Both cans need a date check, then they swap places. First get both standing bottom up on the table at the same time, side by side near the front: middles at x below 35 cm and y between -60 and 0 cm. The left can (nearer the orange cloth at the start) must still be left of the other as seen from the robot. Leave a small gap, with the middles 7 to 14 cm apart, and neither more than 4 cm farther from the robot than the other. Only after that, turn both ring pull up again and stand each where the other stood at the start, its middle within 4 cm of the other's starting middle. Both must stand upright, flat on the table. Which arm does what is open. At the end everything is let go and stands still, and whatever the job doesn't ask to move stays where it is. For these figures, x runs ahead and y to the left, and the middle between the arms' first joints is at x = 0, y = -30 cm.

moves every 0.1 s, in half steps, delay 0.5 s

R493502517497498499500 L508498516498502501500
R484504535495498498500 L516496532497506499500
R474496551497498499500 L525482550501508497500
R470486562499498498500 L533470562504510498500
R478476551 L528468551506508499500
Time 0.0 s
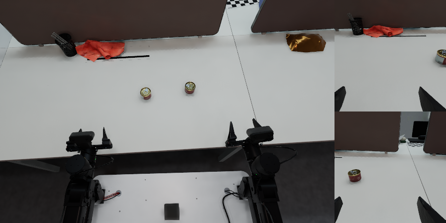C565 R573672321485503599599500515088 L423682317492519598600505507088

R476480550504498500500 L527474549507508496500
R468492556500498500500 L534484555503508496500
R470494548500498500500 L535484548503508496500
R472496547501498502500 L536488545504508498500
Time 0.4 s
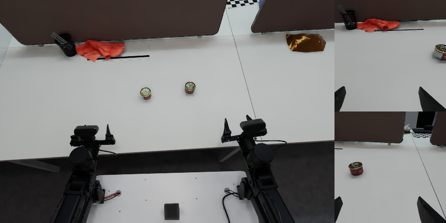C565 R567678329482515597598500518088 L428684325498527596600505501088

R464504554498498501500 L540498549501508497500
R465506546498498501500 L536498545501508497500
R467508545498500501500 L539502543501508497500
R462516550498500501500 L547510546501508497500
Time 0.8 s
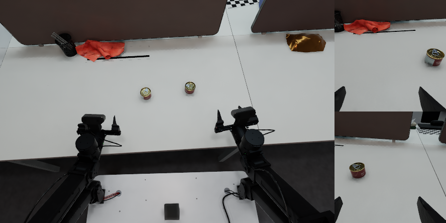C565 R562679339480519596598499521088 L434683334504528596600504495088

R460518546498498501500 L546512544501508497500
R461520544498498501500 L543514541501508497500
R458524545496498502500 L547520541501508497500
R455528545496498500500 L551524540501508497500
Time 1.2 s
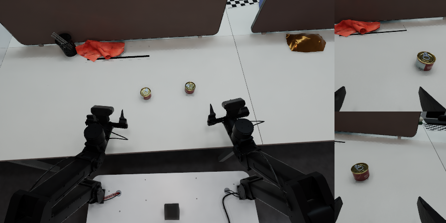C565 R555683348478524595597499523088 L441686342509531595599504489088

R456530542496498500500 L552524537500508496500
R460530537496498502500 L547522532500506496500
R467524532498500501500 L540522527501504497500
R472516525498500501500 L531516522501504497500
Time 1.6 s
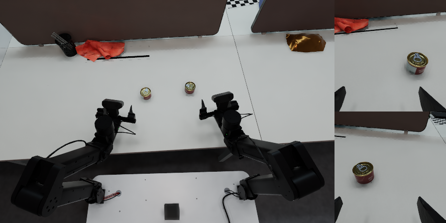C565 R547690356476529593597499525088 L451692350515534593598503483088

R480508519 L522508518
R483508515 L521506514501502497500
R485508514500500500500 L517506512
R487502513 L513506509502502499500
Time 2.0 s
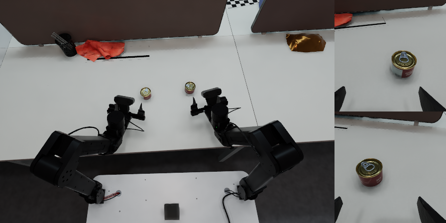C565 R539698363474534590596500528088 L460698355521536591597501478088

R489502510 L511504508
R488504508499500503500 L513502509
R489500510 L513502509502502499500
R489500510 L511502508
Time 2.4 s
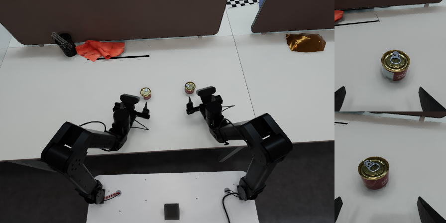C565 R535702366474536590596500528088 L465701358522537590597501476088

R489504505500500500500 L508502507
R496498504 L506498504
R499494503 L504496503
R501496502 L502494504
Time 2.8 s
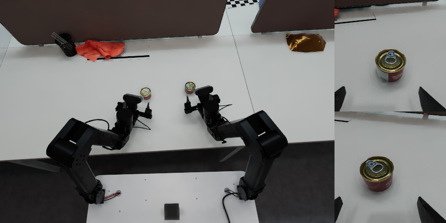C565 R533703368473536589596501529088 L467703359523537590597501475088

R501496502 L499494503
R499496503 L499496503
R499496503 L501496502
hold
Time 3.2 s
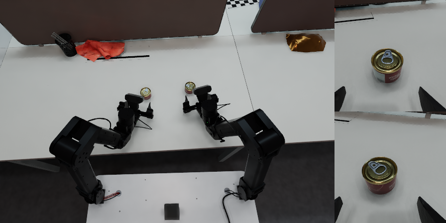C565 R532704368472536589596501529088 L468704360524537590597501474088

hold
hold
R490508521 L509512522
R481518543 L519524547
R478526555500500500481 L520530559497500499482
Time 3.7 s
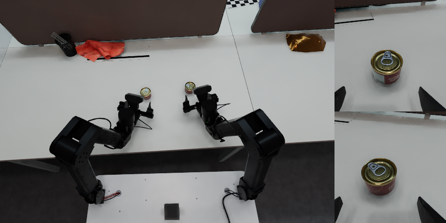C565 R532704369473536589596501529088 L468703360524536590597501474088

R480528559497500499481 L520528564497502499482
R490518534497500499490 L511522537498502501490
R495512521 L508518521
R493510521 L507514523
R495508516500498500465 L505508515498502501465
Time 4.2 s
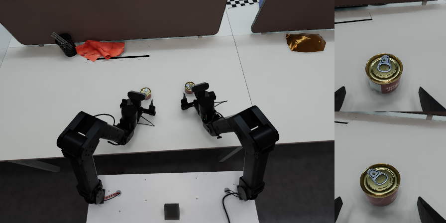C565 R529706376473535590596501529080 L471706367524536590597500474080

R498504505500498500465 L501508502496502502465
R501502502500498500479 L501506497498502501479
R500500500500498500483 L502506499498502501484
R500500500500498500483 L502504499498500501484
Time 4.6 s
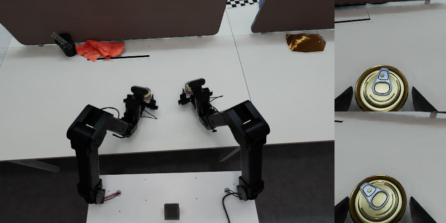C565 R527709382474536590596501528070 L473709375524535591597500475071

R500500500500500500483 L501504497498502501484
R501490497492500497490 L497496495490500503490
R503480492485502496490 L500486491482498504490
R503478483471504492490 L497480486470494508490
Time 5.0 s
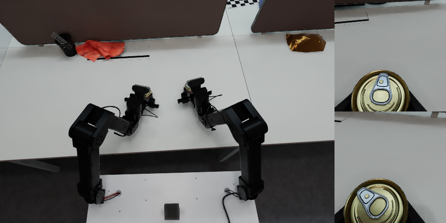C565 R527710383473536589596501528052 L474710375524536590597500474052

R503474479464508491490 L496476484464492509490
R503478470460510491490 L497480479460490509490
R506486463459510489490 L493488472457490508490
R511492459456510488490 L492494466455490509490
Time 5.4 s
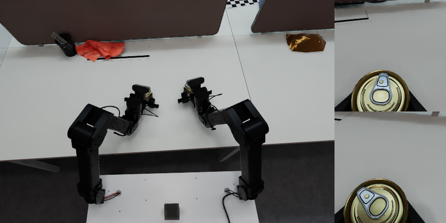C565 R527709382474542587596500528052 L473709374523542588597500474052

R512492456456510488490 L494494465457490508490
R512492452457510490490 L493492463457490508490
R511492450457508490490 L491492460457490508490
R512494447458508492490 L491494460457490508490
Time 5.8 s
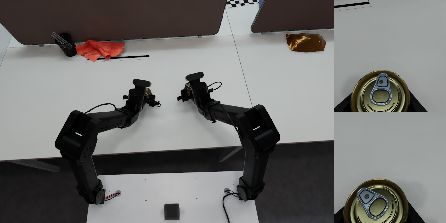C565 R527705377481563575597501524052 L473706371517563576598500479052

R509498446458508492490 L494502456456490506490
R509506442454508492490 L493506454454490507490
R511508441454508492490 L493504454454492507490
R512508443454508492490 L491506455455492504490
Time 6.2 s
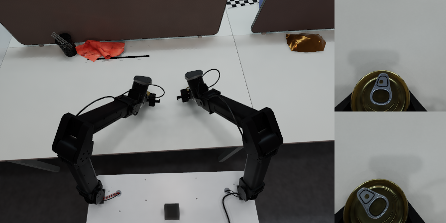C565 R529704370489582556598500519052 L472704365510582556599499484052

R515508444454508492490 L490508453455490504490
R515510444454508494490 L491510455453490505490
R515508446454508494490 L489508456453490505490
R513508449453508494490 L490508458453492503490
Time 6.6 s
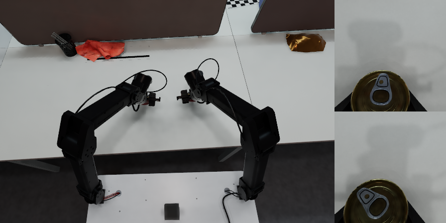C565 R530703361495595532599500514052 L472704358504595532599499489052

R512508452453508494490 L490508458453492503490
R513510454453508494490 L491508460453492503490
R512508456451508495490 L492508462452492502490
R509506464460506495490 L493506468461492502490
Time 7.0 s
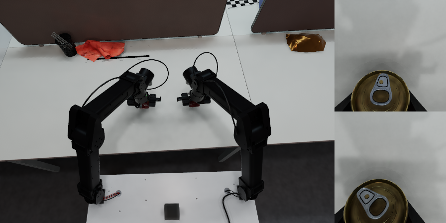C565 R531705353499600505600500510052 L471706352501600505600499495052

R509506469467504496490 L495506471468494503490
R506504477480502496490 L497504479480498501490
R506506481487502497490 L496504484489498501490
R505504487492500497517 L496504488494500501518
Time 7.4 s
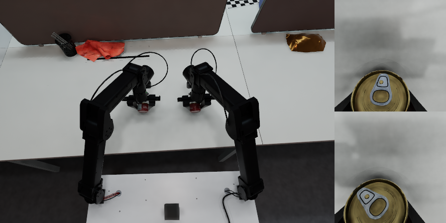C565 R532707348500598478600501504052 L470708348501597477600499501052

R505504487495500498517 L496504488495500503518
R505502488495500498513 L496502488495500503513
R503496492 L497498490
R503494492 L498498492
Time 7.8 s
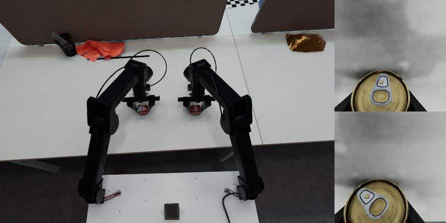C565 R533708346500594467600500502052 L470710346503594467600499504052

R505494491 L498498492
R505496491 L498498492
R502494495511500499500 L498496496510500502500
R500494500524500499500 L498496501525500501500
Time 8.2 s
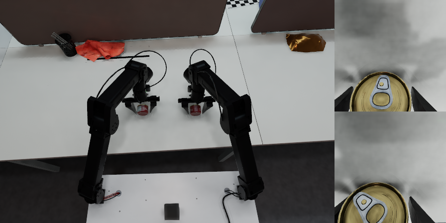C565 R533710345501594466600500502068 L470710346502594466600499504069

R496490511540498500500 L502490513540500500500
R495494516547500501500 L503488521549500500500
R496494520550500502500 L503490521552500501500
R495496522550500502500 L503490521552498501500
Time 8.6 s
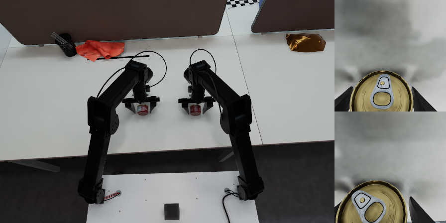C565 R534710343501594465600499502068 L469711344501593464600500503069

R495494522550502502500 L503490523552498501500
R495494521553502503500 L503490525553498498500
R495492522553502503500 L503488525553498498500
R495490525553502503500 L503486525554498500500
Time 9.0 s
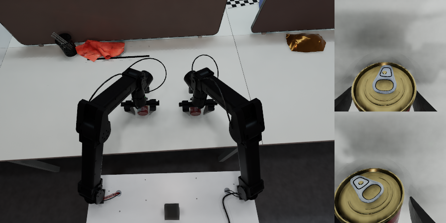C565 R534708343501599490600499503068 L469710343500599489600500502069

R495490525553502503500 L503486525554498500500
R494490523553502503500 L503486525554498500500
R494488523553502503500 L502484526554498500500
R495486525553502503500 L503482525554498500500
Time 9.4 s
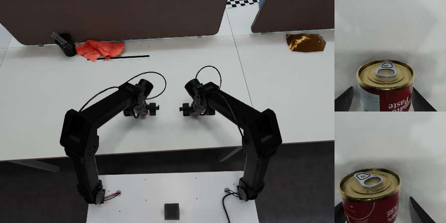C565 R534708343500598519600499503068 L469710344499598518600500502069

R495484525555502502500 L503482525553498498500
R494484523555502504500 L503480525555498498500
R494482523554502505500 L503480525555498499500
R495478522554502505500 L503476525555498499500
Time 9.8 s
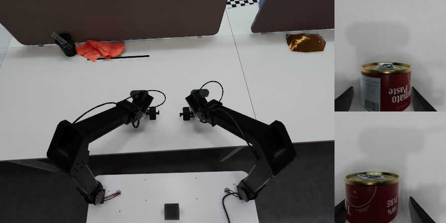C565 R534709344499589546600499504068 L469710345498589546600501502069

R495478521555502504500 L503476523555498499500
R496480520555504504500 L503478519555498499500
R497480517549504505500 L502478517551498499500
R496476515546502506500 L502474517546498498500
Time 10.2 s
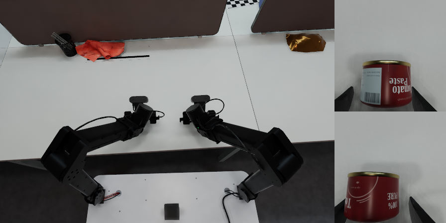C565 R534709345498571570600499504068 L469710346498572570600501502069

R496478511531502505500 L501474515531498496500
R497480508518502505500 L501476511516498496500
R499484507509504505500 L501482506508498498500
R502492504505502502500 L499488503506498499500
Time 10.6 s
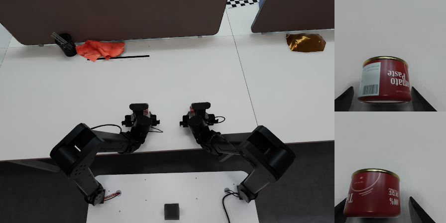C565 R534709347497548588600498504068 L469711348498548588600502501069

R502494504 L498488505506498499500
R501494502 L498488505506498499500
R503494501 L499494503
L498496501
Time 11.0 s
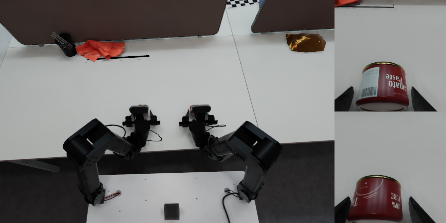C565 R533707348496537593600500504068 L469709349498538592600501502069

hold
hold
hold
hold
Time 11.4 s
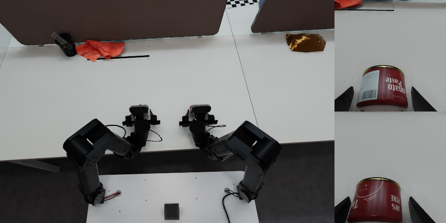C565 R533707348497536593600500503068 L469708349498536593600500502069

R500500500500500500466 L500500500500500500466
R500500500500500500466 L500500500500500500466
R500500500500500500480 L500500500500500500479
R500500500500500500483 L500500500500500500484
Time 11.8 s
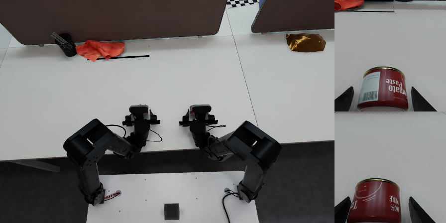C565 R533707348497536593600500503068 L469707349498536593600500502069

R500500500500500500483 L500500500500500500484
R500500500500500500483 L500500500500500500484
R499492498493506499490 L499492498493496499490
R500482496487510500490 L500484496486492498490
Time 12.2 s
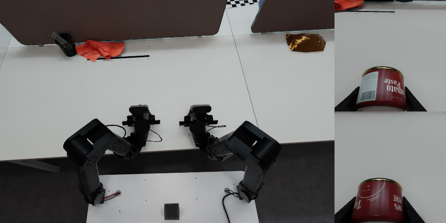C565 R533707348497536593600500503052 L469707349498536593600500502052

R502480490476516501490 L499480489474484497490
R506486486467522501490 L498482483467478496490
R509492478461526502490 L494490474462474496490
R514496473461526502490 L491496469460474495490
R514500469462526503490 L489498465462474494490
R513502467461526506490 L491498464462472492490
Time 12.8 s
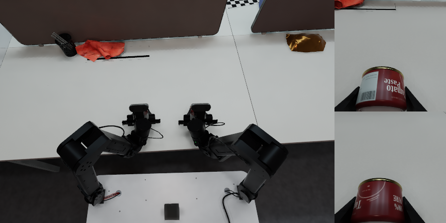C565 R533703348501542591600500499052 L470704349494543590600500506052

R509502464462526508490 L495500462463474489490
R509502464462526508490 L494500461463474489490
R510506462461526511490 L494502456462474487490
R510506462461526511490 L494502456462474487490
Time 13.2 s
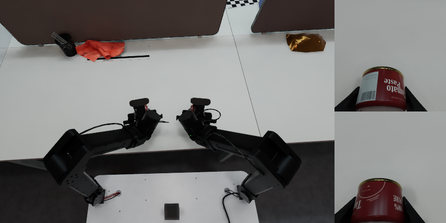C565 R533701345513562577599500484052 L470702345483563576598501521052

R509508460461526512490 L494504456464474486490
R509508460463526511490 L494506456463474485490
R508508458464526513490 L495504458465474484490
R506506459463526516490 L497504459465474484490
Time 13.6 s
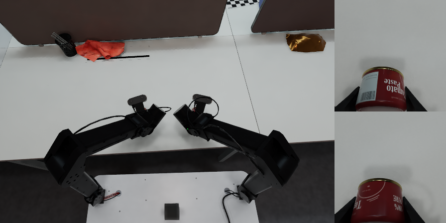C565 R533700339518579558595501469052 L470701339479580557593500536052

R496508460464526518490 L506506459466474481490
R488508461464526518490 L514508457468474480490
R476510461465524520490 L525508461467474478490
R472512462466526521490 L531508463467474478490
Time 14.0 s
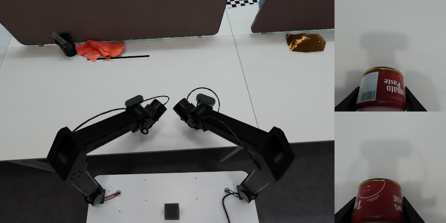C565 R533701333518591537589500454052 L470702332481592535587499550052

R466512463467526523490 L536508464469474478490
R465510466467526523490 L537508466470474475490
R463510469469526524490 L539508470471474474490
R463510469469526524490 L540508473471474474490
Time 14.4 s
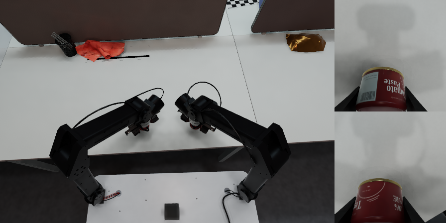C565 R530702328510598515581500441052 L474703326490599514578499563052

R463510476471526528490 L539508480472474471490
R464510482472526529490 L537508484473474469490
R473510486477520525490 L528508488479480475490
R481512489480516519490 L520510490483484479490
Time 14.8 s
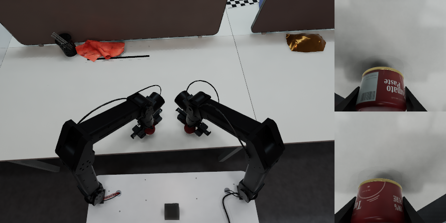C565 R523705323496600496571500429052 L481705321505600496567500574052

R489508492487508511490 L511508490488490488490
R496508491491504504490 L506506490493496495490
R500506491494502501517 L502502490495498498518
R503504492493502499517 L500500491496498500518
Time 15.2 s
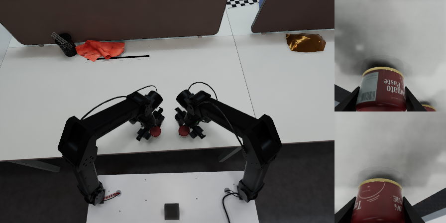C565 R517708321478596484560501420052 L487708320524596485555499583052

R505504491495502498513 L499498489494498501513
R505500491 L499498489494498501500
R503498492 L499498489494498501500
R504498494 L499498489494498501500
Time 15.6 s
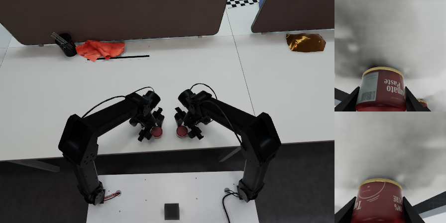C565 R515709321472594482557501418056 L489709320530594483552499585056

R504498494 L500498491
R503476496 L500478496
R501454497 L501460497
R499442498502488499512 L479450506501506502512
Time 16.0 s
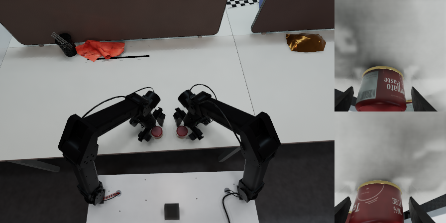C565 R516709320472594481557500418068 L489709320530594484552499585069

R501444497503474496512 L458450514504510503512
R491462495504468494506 L436464519504512504506
R479482495504468494500 L425478519503512505500
R475494495502472495500 L427486518503512505500
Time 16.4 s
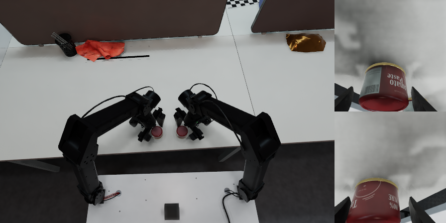C565 R516706320473594480556499417068 L489706319529594482551501586069

R463498498504472494500 L427492516504512504500
R454500498504472494500 L424494513506512504500
R449504496504472496500 L420496510504514504500
R471502496503482496500 L446498504502510504500
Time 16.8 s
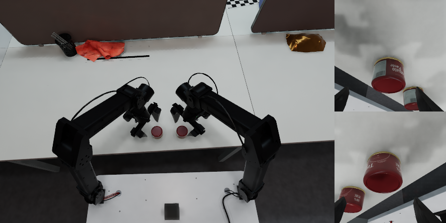C565 R513697320478595479569500427079 L479699322527594481555501583080

R469502495503482496500 L448500499502510504500
R461502497502480495500 L445498498504510503500
R454504494503478496500 L439498499504510504500
R467504492502482495500 L452498497503510505500
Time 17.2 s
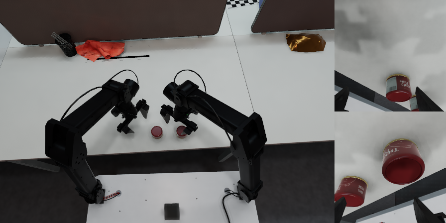C565 R504697321483596478580501440079 L465698325525595482560500580080

R478502495502484495500 L460498495502508504500
R479502495503486496500 L466498494502508504500
R484502495503488496500 L471498495502506504500
R487502495501490497500 L478498495501506502500
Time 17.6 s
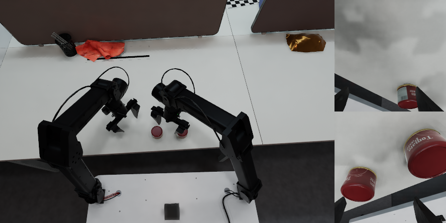C565 R496697320487597478587500450079 L456698326522596482563500578080

R489504496501490497500 L479498495
R489504496501490497500 L479498495501504502500
R487502495501490497500 L479500495502504504500
R487502495501490497500 L480500496502506504500
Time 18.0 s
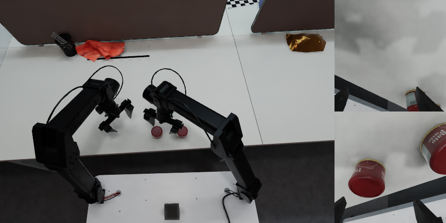C565 R491697319490597479590500457079 L450698325520596482566500575080

R494502496501494497500 L486498498
R501504497 L490498498
L495498498
L495498498
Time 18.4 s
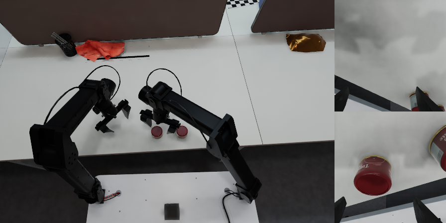C565 R489697319492597479592500462079 L447698325520596482567500574080

L495498498
L495498498
L496498497
hold
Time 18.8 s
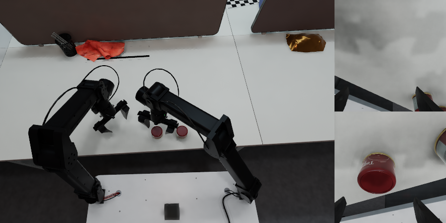C565 R488697319493598479593499464079 L446698325519596482568500573080

hold
hold
hold
R494518501496500502500
R490538503492500502500
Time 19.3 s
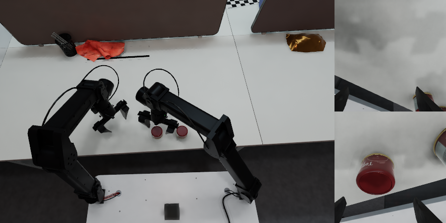C565 R488697319493598479593499464079 L445698325519597483569500573080

R487552502487500504489
R490556503486500507489
R492540502490500507494
R492528502492502506500
R494512501496502504465
R496506502497502504465
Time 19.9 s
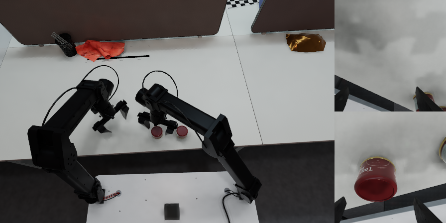C565 R487703318494597475594497465075 L445698325519597482569500573080

R498502501499500503479
R500500500499500503483
R498500501498500501483
R498500501498500501483
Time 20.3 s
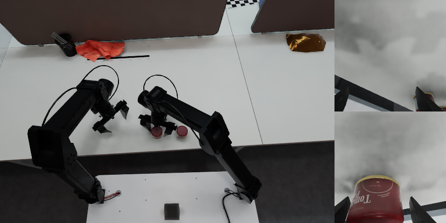C565 R487709319492595471593497464056 L445698325519597482569500573080

R506478508508498498490
R513458518515496495490
R528444533529494490490
R538438541538490490490
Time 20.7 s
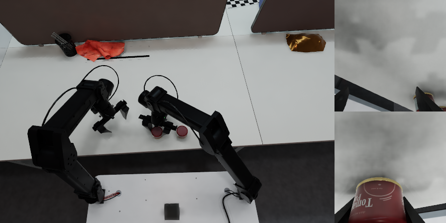C565 R486709319491595471593498465052 L445698325519597482569500573080

R549450549541490489490
R553462554539490489490
R540476545530492492490
R543478546530494494490 L512500505
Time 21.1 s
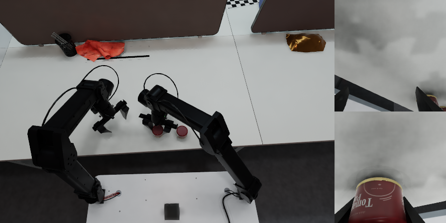C565 R489705322495597478594498466052 L445698325519597482569500573080

R551480549532492493490 L523500511500504500500
R547478550531492496490 L526500512
R551478553533492495490 L542502513500506500500
R557480552535494494490 L560502517500508500500
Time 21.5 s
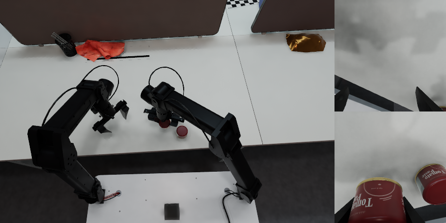C565 R498698329502600499596498472052 L445698325519597482569500573080

R556480550533494495490 L565502519500510500500
R557482552534492497490 L563502515501510502500
R562486552536492496490 L566500512499510503500
R561486550536492496490 L567500509499508503500
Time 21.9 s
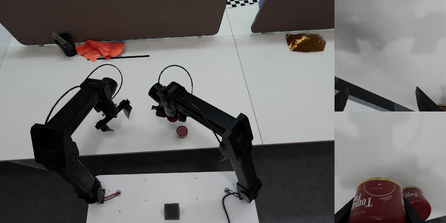C565 R508697336506599516597498477053 L450698326518597482571500570080

R562484548538492497490 L570502506500508500500
R563482547538492497490 L572502502500508500500
R561482546538494497490 L570502501500508500500
R560486544538494497490 L570502497499508503500
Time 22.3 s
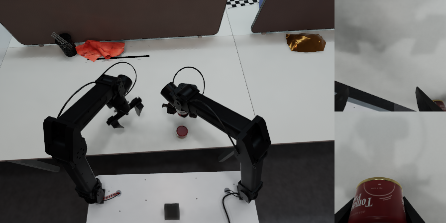C565 R520697343508594533598498481053 L463698330516597482577499564080

R558490540538494497490 L572502493499508503500
R559490538538494499490 L575502490501510502500
R554488536538494499490 L573502486501510502500
R550488533539492498490 L573502484501508502500
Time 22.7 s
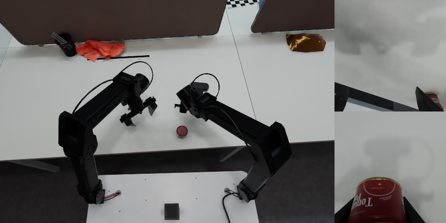C565 R533697349508586550599499486053 L477698330514597481582499558080

R546488531540492500490 L573502482498508501500
R527482527528494502490 L546502489
R521482525529494504490 L546502484498504501500
R527488522533494504490 L558500478501506502500
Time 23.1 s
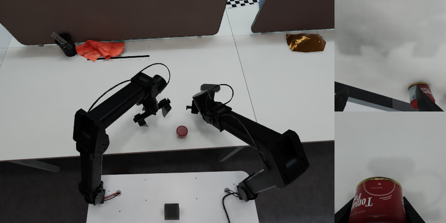C565 R546700352507576565600499490053 L491698328512597481586499551080

R535492521532496502490 L567502473501508502500
R522482522530496503490 L553502476498506501500
R519488520532492502490 L537502484498504501500
R522494518533492504490 L531502487
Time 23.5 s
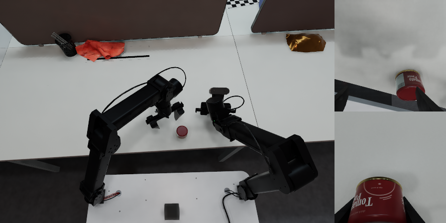C565 R553701354504565576600499495053 L501697326511597480588500547080

R522492518533494504490 L530502485500502500500
R513482518530496503490 L524502486
R504482518526496503490 L513502494
R503486514523496502490 L506502499
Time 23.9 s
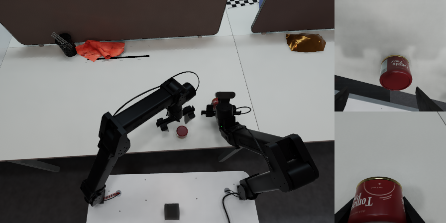C565 R560704355502554584600499498053 L512697322509597480591500542080

R504490512521496503490 L503504501
R503492510520496504490 L503504501
R502492508514498502490
R501496506507500501490 L502504499
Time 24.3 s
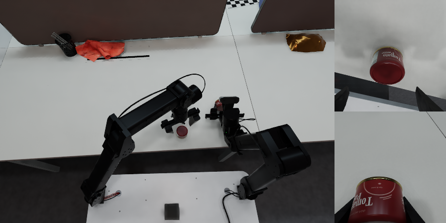C565 R564707356499543590600500501053 L516697319509598480592500540080

R500500504
R500500504
hold
hold
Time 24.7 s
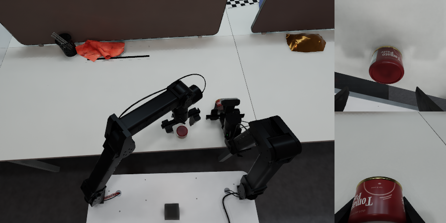C565 R565708357497535594600500503053 L516697320509598480591500540080

hold
hold
hold
hold
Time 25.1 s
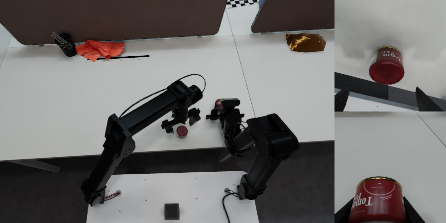C565 R565708357497533594600501503053 L516698319509597480591500541080

hold
R500500500501500502517 L504518500496502500500
R500500500500500500517 L507538501492502497500
R500498500502500499512 L509550500488500495489
L507552501489500492489
R501496502491500500500 L505540502489500492494
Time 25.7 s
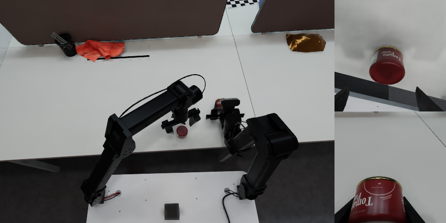C565 R565708358497533594600501503053 L516698319508597479591501541080

R500496500478500500500 L504528500492502493500
R499500498466500499500 L503512501496502496465
R498510492457498499500 L503502501498502496465
R499516489453498499500 L503498501499502498479
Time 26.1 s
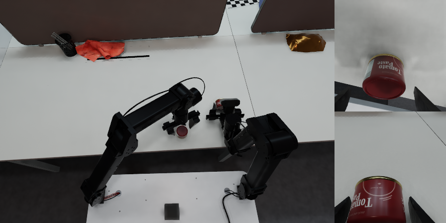C565 R565708357497533594600500503067 L517707319510596474591502542071

R498514487453498499500 L503498501499500498484
R497514486453498499500 L500498500499500498484
R497512486453500501500 L500498500499500498484
R497510486453500501500 L496484504507502501490
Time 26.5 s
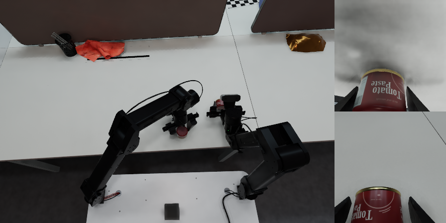C565 R565706358498548588600500502068 L517711319512595470591502541053

R498508487453500501500 L492472511516506505490
R499512485453498499500 L481464520529508510490
R500510482453498499500 L474458529538510513490
R497510481453498501500 L467466537543510514490
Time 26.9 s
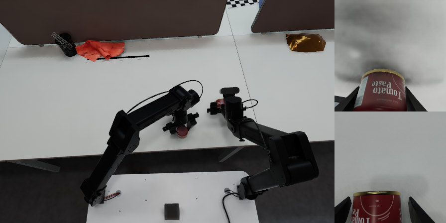C565 R565706358498571571600500502068 L517711319512595470591501541053

R497508481453500501500 L462474541544512516490
R497508481453500499500 L456478546545512514490
R499508480453500499500 L453478550546512513490
R499508480453500501500 L451478555546510513490
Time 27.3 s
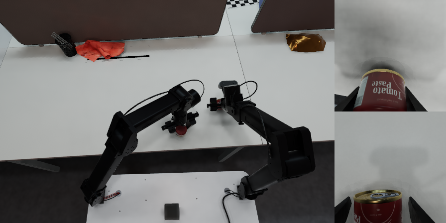C565 R565707357499587549600500503068 L514706322505598483593501537053

R499506480453500501500 L448480557548510512490
R500504478453500501500 L443484557547510510490
R499502476453498499500 L444484559549512509490
R499502476453498499500 L443484557551512508490
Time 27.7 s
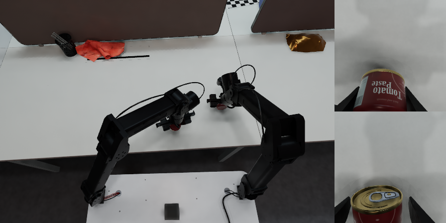C565 R565707357500597524600499502068 L506703328495600509595502530053

R499502476451498500500 L444482554551510508490
R499500476455500500500 L446484553553510507490
R499498476460500500500 L448486553553510507490
R500494478474500502500 L450488547554510505490
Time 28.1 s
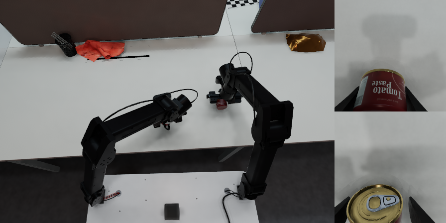C565 R565708357501600497600499501068 L495703336490593534597502523053

R498494479486500503500 L452486546554508505490
R497492486492498502500 L457484544553508503490
R497492490 L465482537550508502490
R497494490 L479478530540504500490
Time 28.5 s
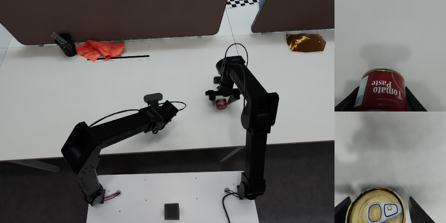C565 R565710357502596473600499501068 L483704342489580559599502515053

R498494487 L484478526538504499490
R498496492 L482486522535504498490
R497498495 L482490518533502499490
L490484516526502498490
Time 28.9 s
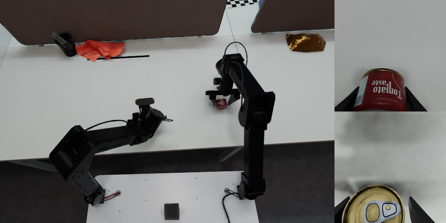C565 R565709356501595469600499502068 L474707347493561579600502508053

L493488512521502498490
L495494509521502498490
L497496508521502497490
L498500505513500498490
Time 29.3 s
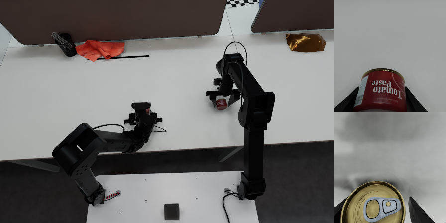C565 R565709354501594467600500502068 L471707350496546589600502504053

L497504504506500499490
L496504502
L497504499
L497504499
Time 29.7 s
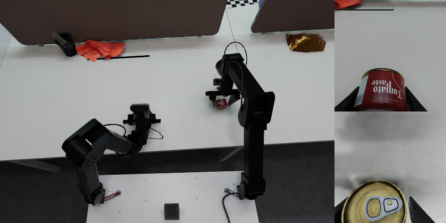C565 R565709354501594466600500502068 L470708351498535594600501502053

L497504499
L496504497
L496504497
L497504499
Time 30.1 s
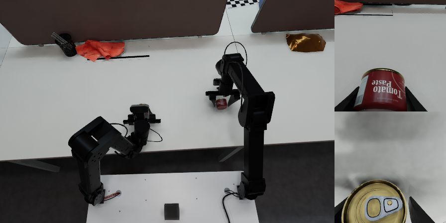C565 R565709354501594466600500502068 L470708351498532595600500502053

L497504499
L497504499
L497504499
hold
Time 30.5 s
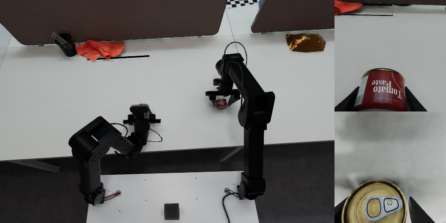C565 R565709354501594466600500502068 L470708351499532595600500502053

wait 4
R500500500500500500467 L499502498498500501518
R500500500500500500467 L499502498498500501518
R500500500500500500480 L500498500502500499513
R500500500500500500483 L505482506506500495500
R500500500500500500483 L505484506506500495500
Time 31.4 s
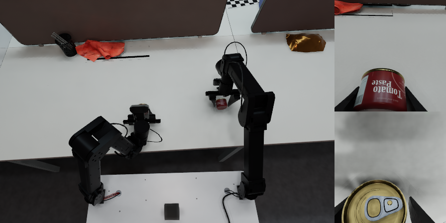C565 R565709354501594466600500502068 L470708351499532595600500501053

R500500500500500500483 L504488504504500496500
L504490503
R498490505509500500490 L503494501490500498500
R494480510516498501490 L503494501479500497500
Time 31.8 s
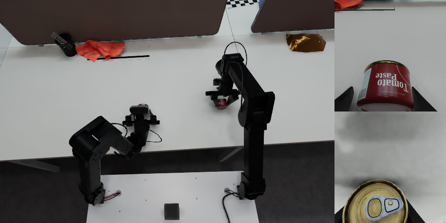C565 R565709354501594466600500502052 L469710351498535594600502502069

R487474520531496500490 L499504498464500500500
R482472527541494502490 L496514493456500502500
R476478537546494502490 L496518488452498502500
R475484544548494503490 L496518487452498502500
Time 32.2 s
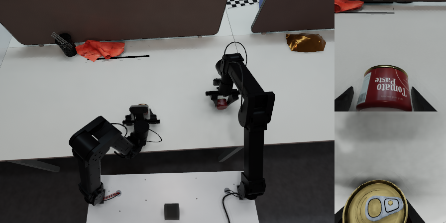C565 R565709354501594467600500502052 L469708351498534594600501502069

R471488545548494503490 L495516485452500502500
R467488550548494503490 L493514486453500501500
R461488553549494505490 L495512485453500499500
R460488553550494506490 L495512485453498501500
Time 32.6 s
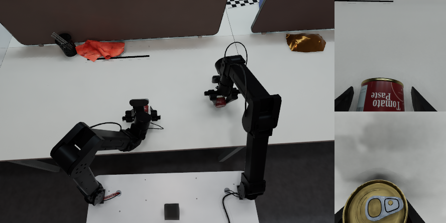C565 R561705356500599487600501506052 L470706352499554584600500501069

R459488556550496506490 L496514484453500501500
R455488558550496506490 L493516481452500502500
R452488557551496508490 L493514481452500502500
R451486555552496510490 L495512480452500502500
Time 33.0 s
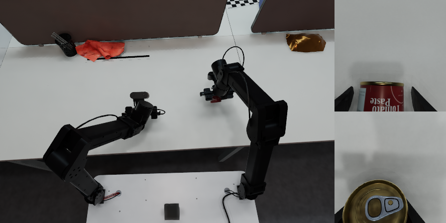C565 R555704362498599513599501512052 L470706351500575566600499501069

R451484555554496509490 L495512480452500502500
R451484553555496511490 L494512479452500502500
R451484551553496512490 L494512479452500502500
R453482550554496514490 L493510477452500502500
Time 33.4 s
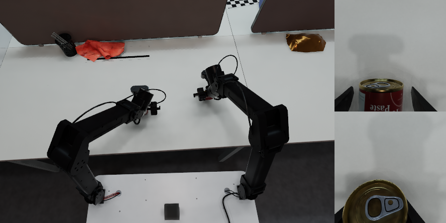C565 R546706368493592538598500518052 L470707351500590543600499502069

R459484547554496514490 L493508477453500501500
R464488540548496512490 L493508477456500502500
R476482532538498510490 L494506479466502503500
R480484523534498510490 L494504479468502503500
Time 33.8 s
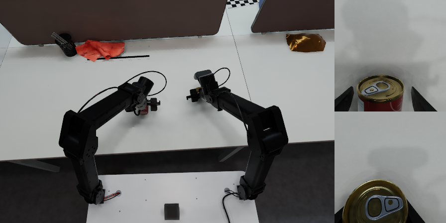C565 R537708374486578561597501522052 L470708351501599517600498503069

R483488520531498509490 L497502479470502502500
R483488520531498509490 L495504480471502501500
R487490515524498508490 L494502479476502501500
R490494512521498507490 L493500481472500503500
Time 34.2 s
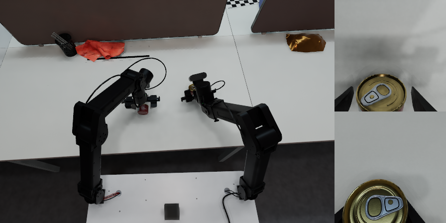C565 R531709379479559577596501526052 L470709350501600494600499504069

R491498509523498506490 L496500482468500503500
R494496505519498506490 L494502479472500503500
R496500502511500504490 L493498477483502502500
R498504501 L496494484491502500500
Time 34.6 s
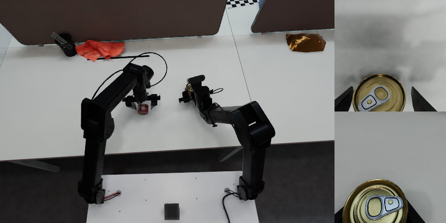C565 R528709382475546585596501528052 L470709349502598481600499504069

L498496487494500501500
L496496488494500501500
R502504499 L496496488494500501500
R502504499 L497498490
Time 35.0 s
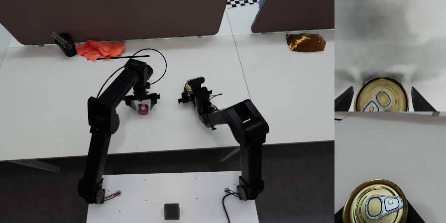C565 R527710383473537589596501529052 L470710349502595469600500504069

R502504499 L499500494
R502504499
R502504499
R502504499
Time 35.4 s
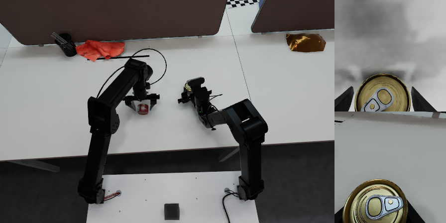C565 R527710383472536589596501529052 L470710348502595468600499504069

R502504499
hold
hold
R502502499497500499517 L504502498
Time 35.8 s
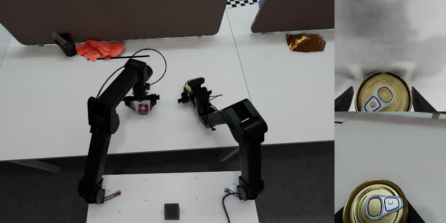C565 R527710383472535589596501529052 L469710348502594467600499504069

R502502499497500499517 L506504495
R500500500500500500513 L505502497500500500466
R498486505506500504500 L505498502502500499466
R498486505 L502496504503500501479
R498486505 L502496504503500501484
R497490504 L502496504503500501484
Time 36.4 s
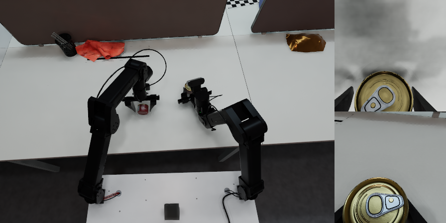C565 R527712382473539588596500529066 L469710346501594465600500504069

R499492503 L502496504503500501484
R500480496498498501519 L501488506509502500490
R502470490493498499519 L500478509518502500490
R506450477487500497510 L502474517531504500490
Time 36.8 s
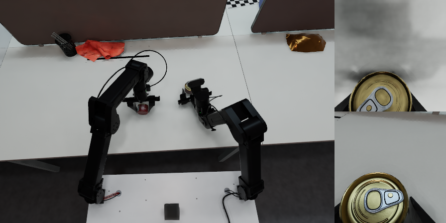C565 R527711382473537589596500529068 L470711346501594465600500503052

R511444468484500495500 L505476524540506500490
R511442463481500494500 L507484532545508500490
R512446461479500493500 L507488537547508499490
R508462467481500494500 L504492540546508498490
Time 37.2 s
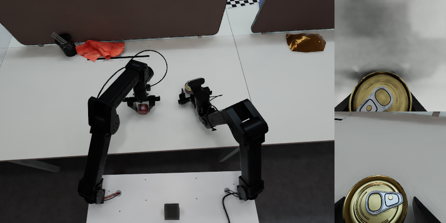C565 R527708382472537589596501530085 L470709347501595470600500502052

R507470474484502495500 L504492545547508497490
R505490482489502496500 L505492547547508497490
R503500492495502498500 L509490549549508496490
R501504497 L510492551549508496490
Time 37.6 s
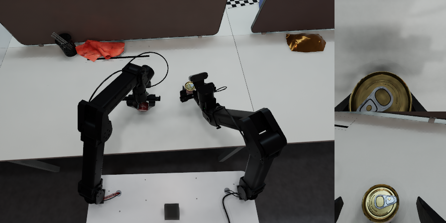C565 R529695376473546585595501530086 L470705349499600493600500497052

L509494554549508496490
L509494554550508493490
L509490554550508493490
L509490554552508492490
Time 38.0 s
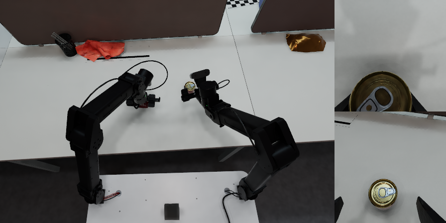C565 R530690373474551582595501530086 L470705355502598520600500492052

L509490554552508492490
L508490552552508492490
L508488552553508489490
L506486548555508489490
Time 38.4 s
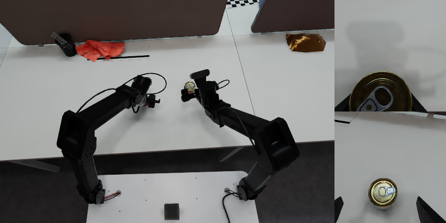C565 R530691373475552582596501529086 L471707361506589545599500487052

L507488546555508489490
L508492538552508488490
L509490536551508486490
L506490526543508488490
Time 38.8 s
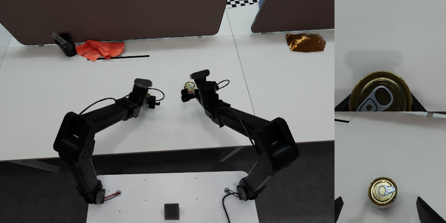C565 R530691373475552582596500529086 L472709367514573567598500480052

L505496515534506492490
L503498510521504497490
L501502506510502497490
L501502502504502500518
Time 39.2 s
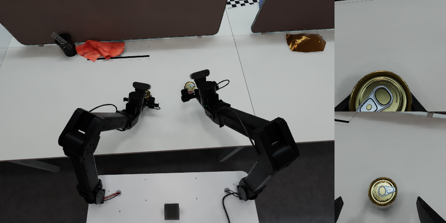C565 R530691373475552582596500529086 L473710373521550584597500476052

L500502500503500501518
L500502500502500499513
hold
hold
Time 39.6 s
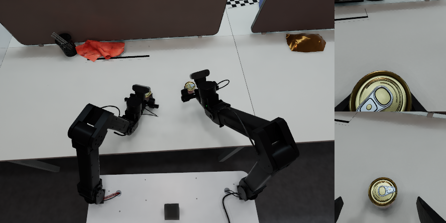C565 R530691373475552582596500529086 L474710375525537589596499473052

hold
hold
L497484495500500500519
L496472488496500502519
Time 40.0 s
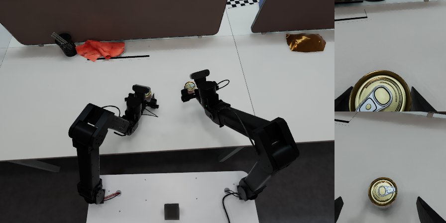C565 R530691373475552582596500529086 L474711375525537589596500473069

L494448479490500503510
L491442473486500503500
L494462479488500504500
L496478478487500504500
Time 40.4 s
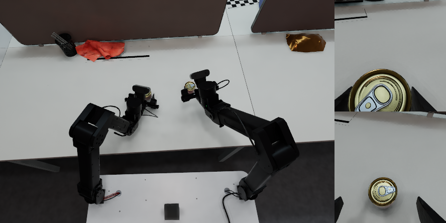C565 R530691373475552582596500529086 L473711375525538589596500473078

L496480478487500504500
L496470482490500503500
L496476487492498502500
L497480490494498501500
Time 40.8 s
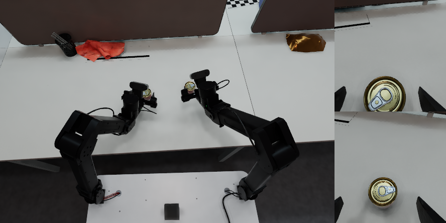C565 R530691373475552582596500529086 L472700371525542587596500473087

L498482492
L497482495496500502500
L499482494
L499482494496500500500
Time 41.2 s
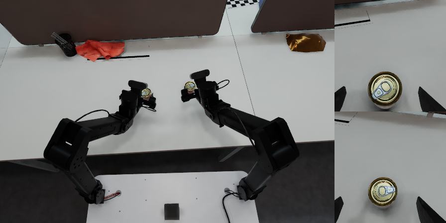C565 R530691373475552582596500529086 L471696368524548584596500473087

L499482494
L500486496
L499492498
L500494500
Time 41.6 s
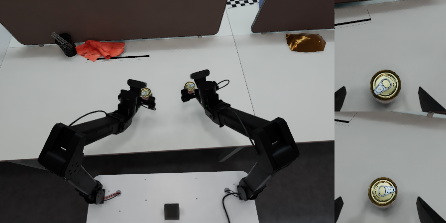C565 R530691373475552582596500529086 L471694366523551583596500473087

L501492502
L501492502
L501492502
L500496500
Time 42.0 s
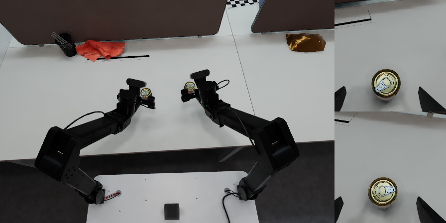C565 R530691373475552582596500529086 L470692365523552582596500473087

L500498500
hold
hold
hold
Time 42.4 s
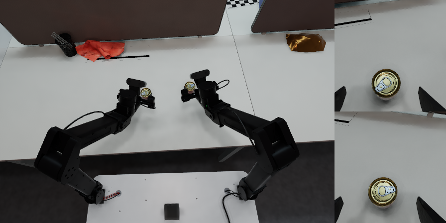C565 R530691373475552582596500529086 L470692365523552582596500473087

hold
hold
hold
hold
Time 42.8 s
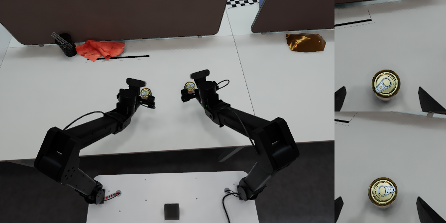C565 R530691373475552582596500529086 L470691365523552582596500473087

hold
hold
hold
hold
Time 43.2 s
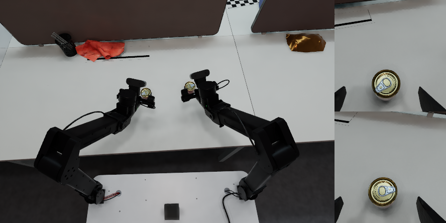C565 R530691373475552582596500529086 L470691365523552582596500473087

hold
hold
hold
hold
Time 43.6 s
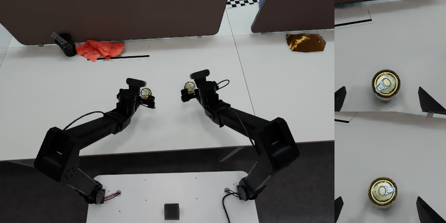C565 R530691373475552582596500529086 L470691365523552582596500473087

done
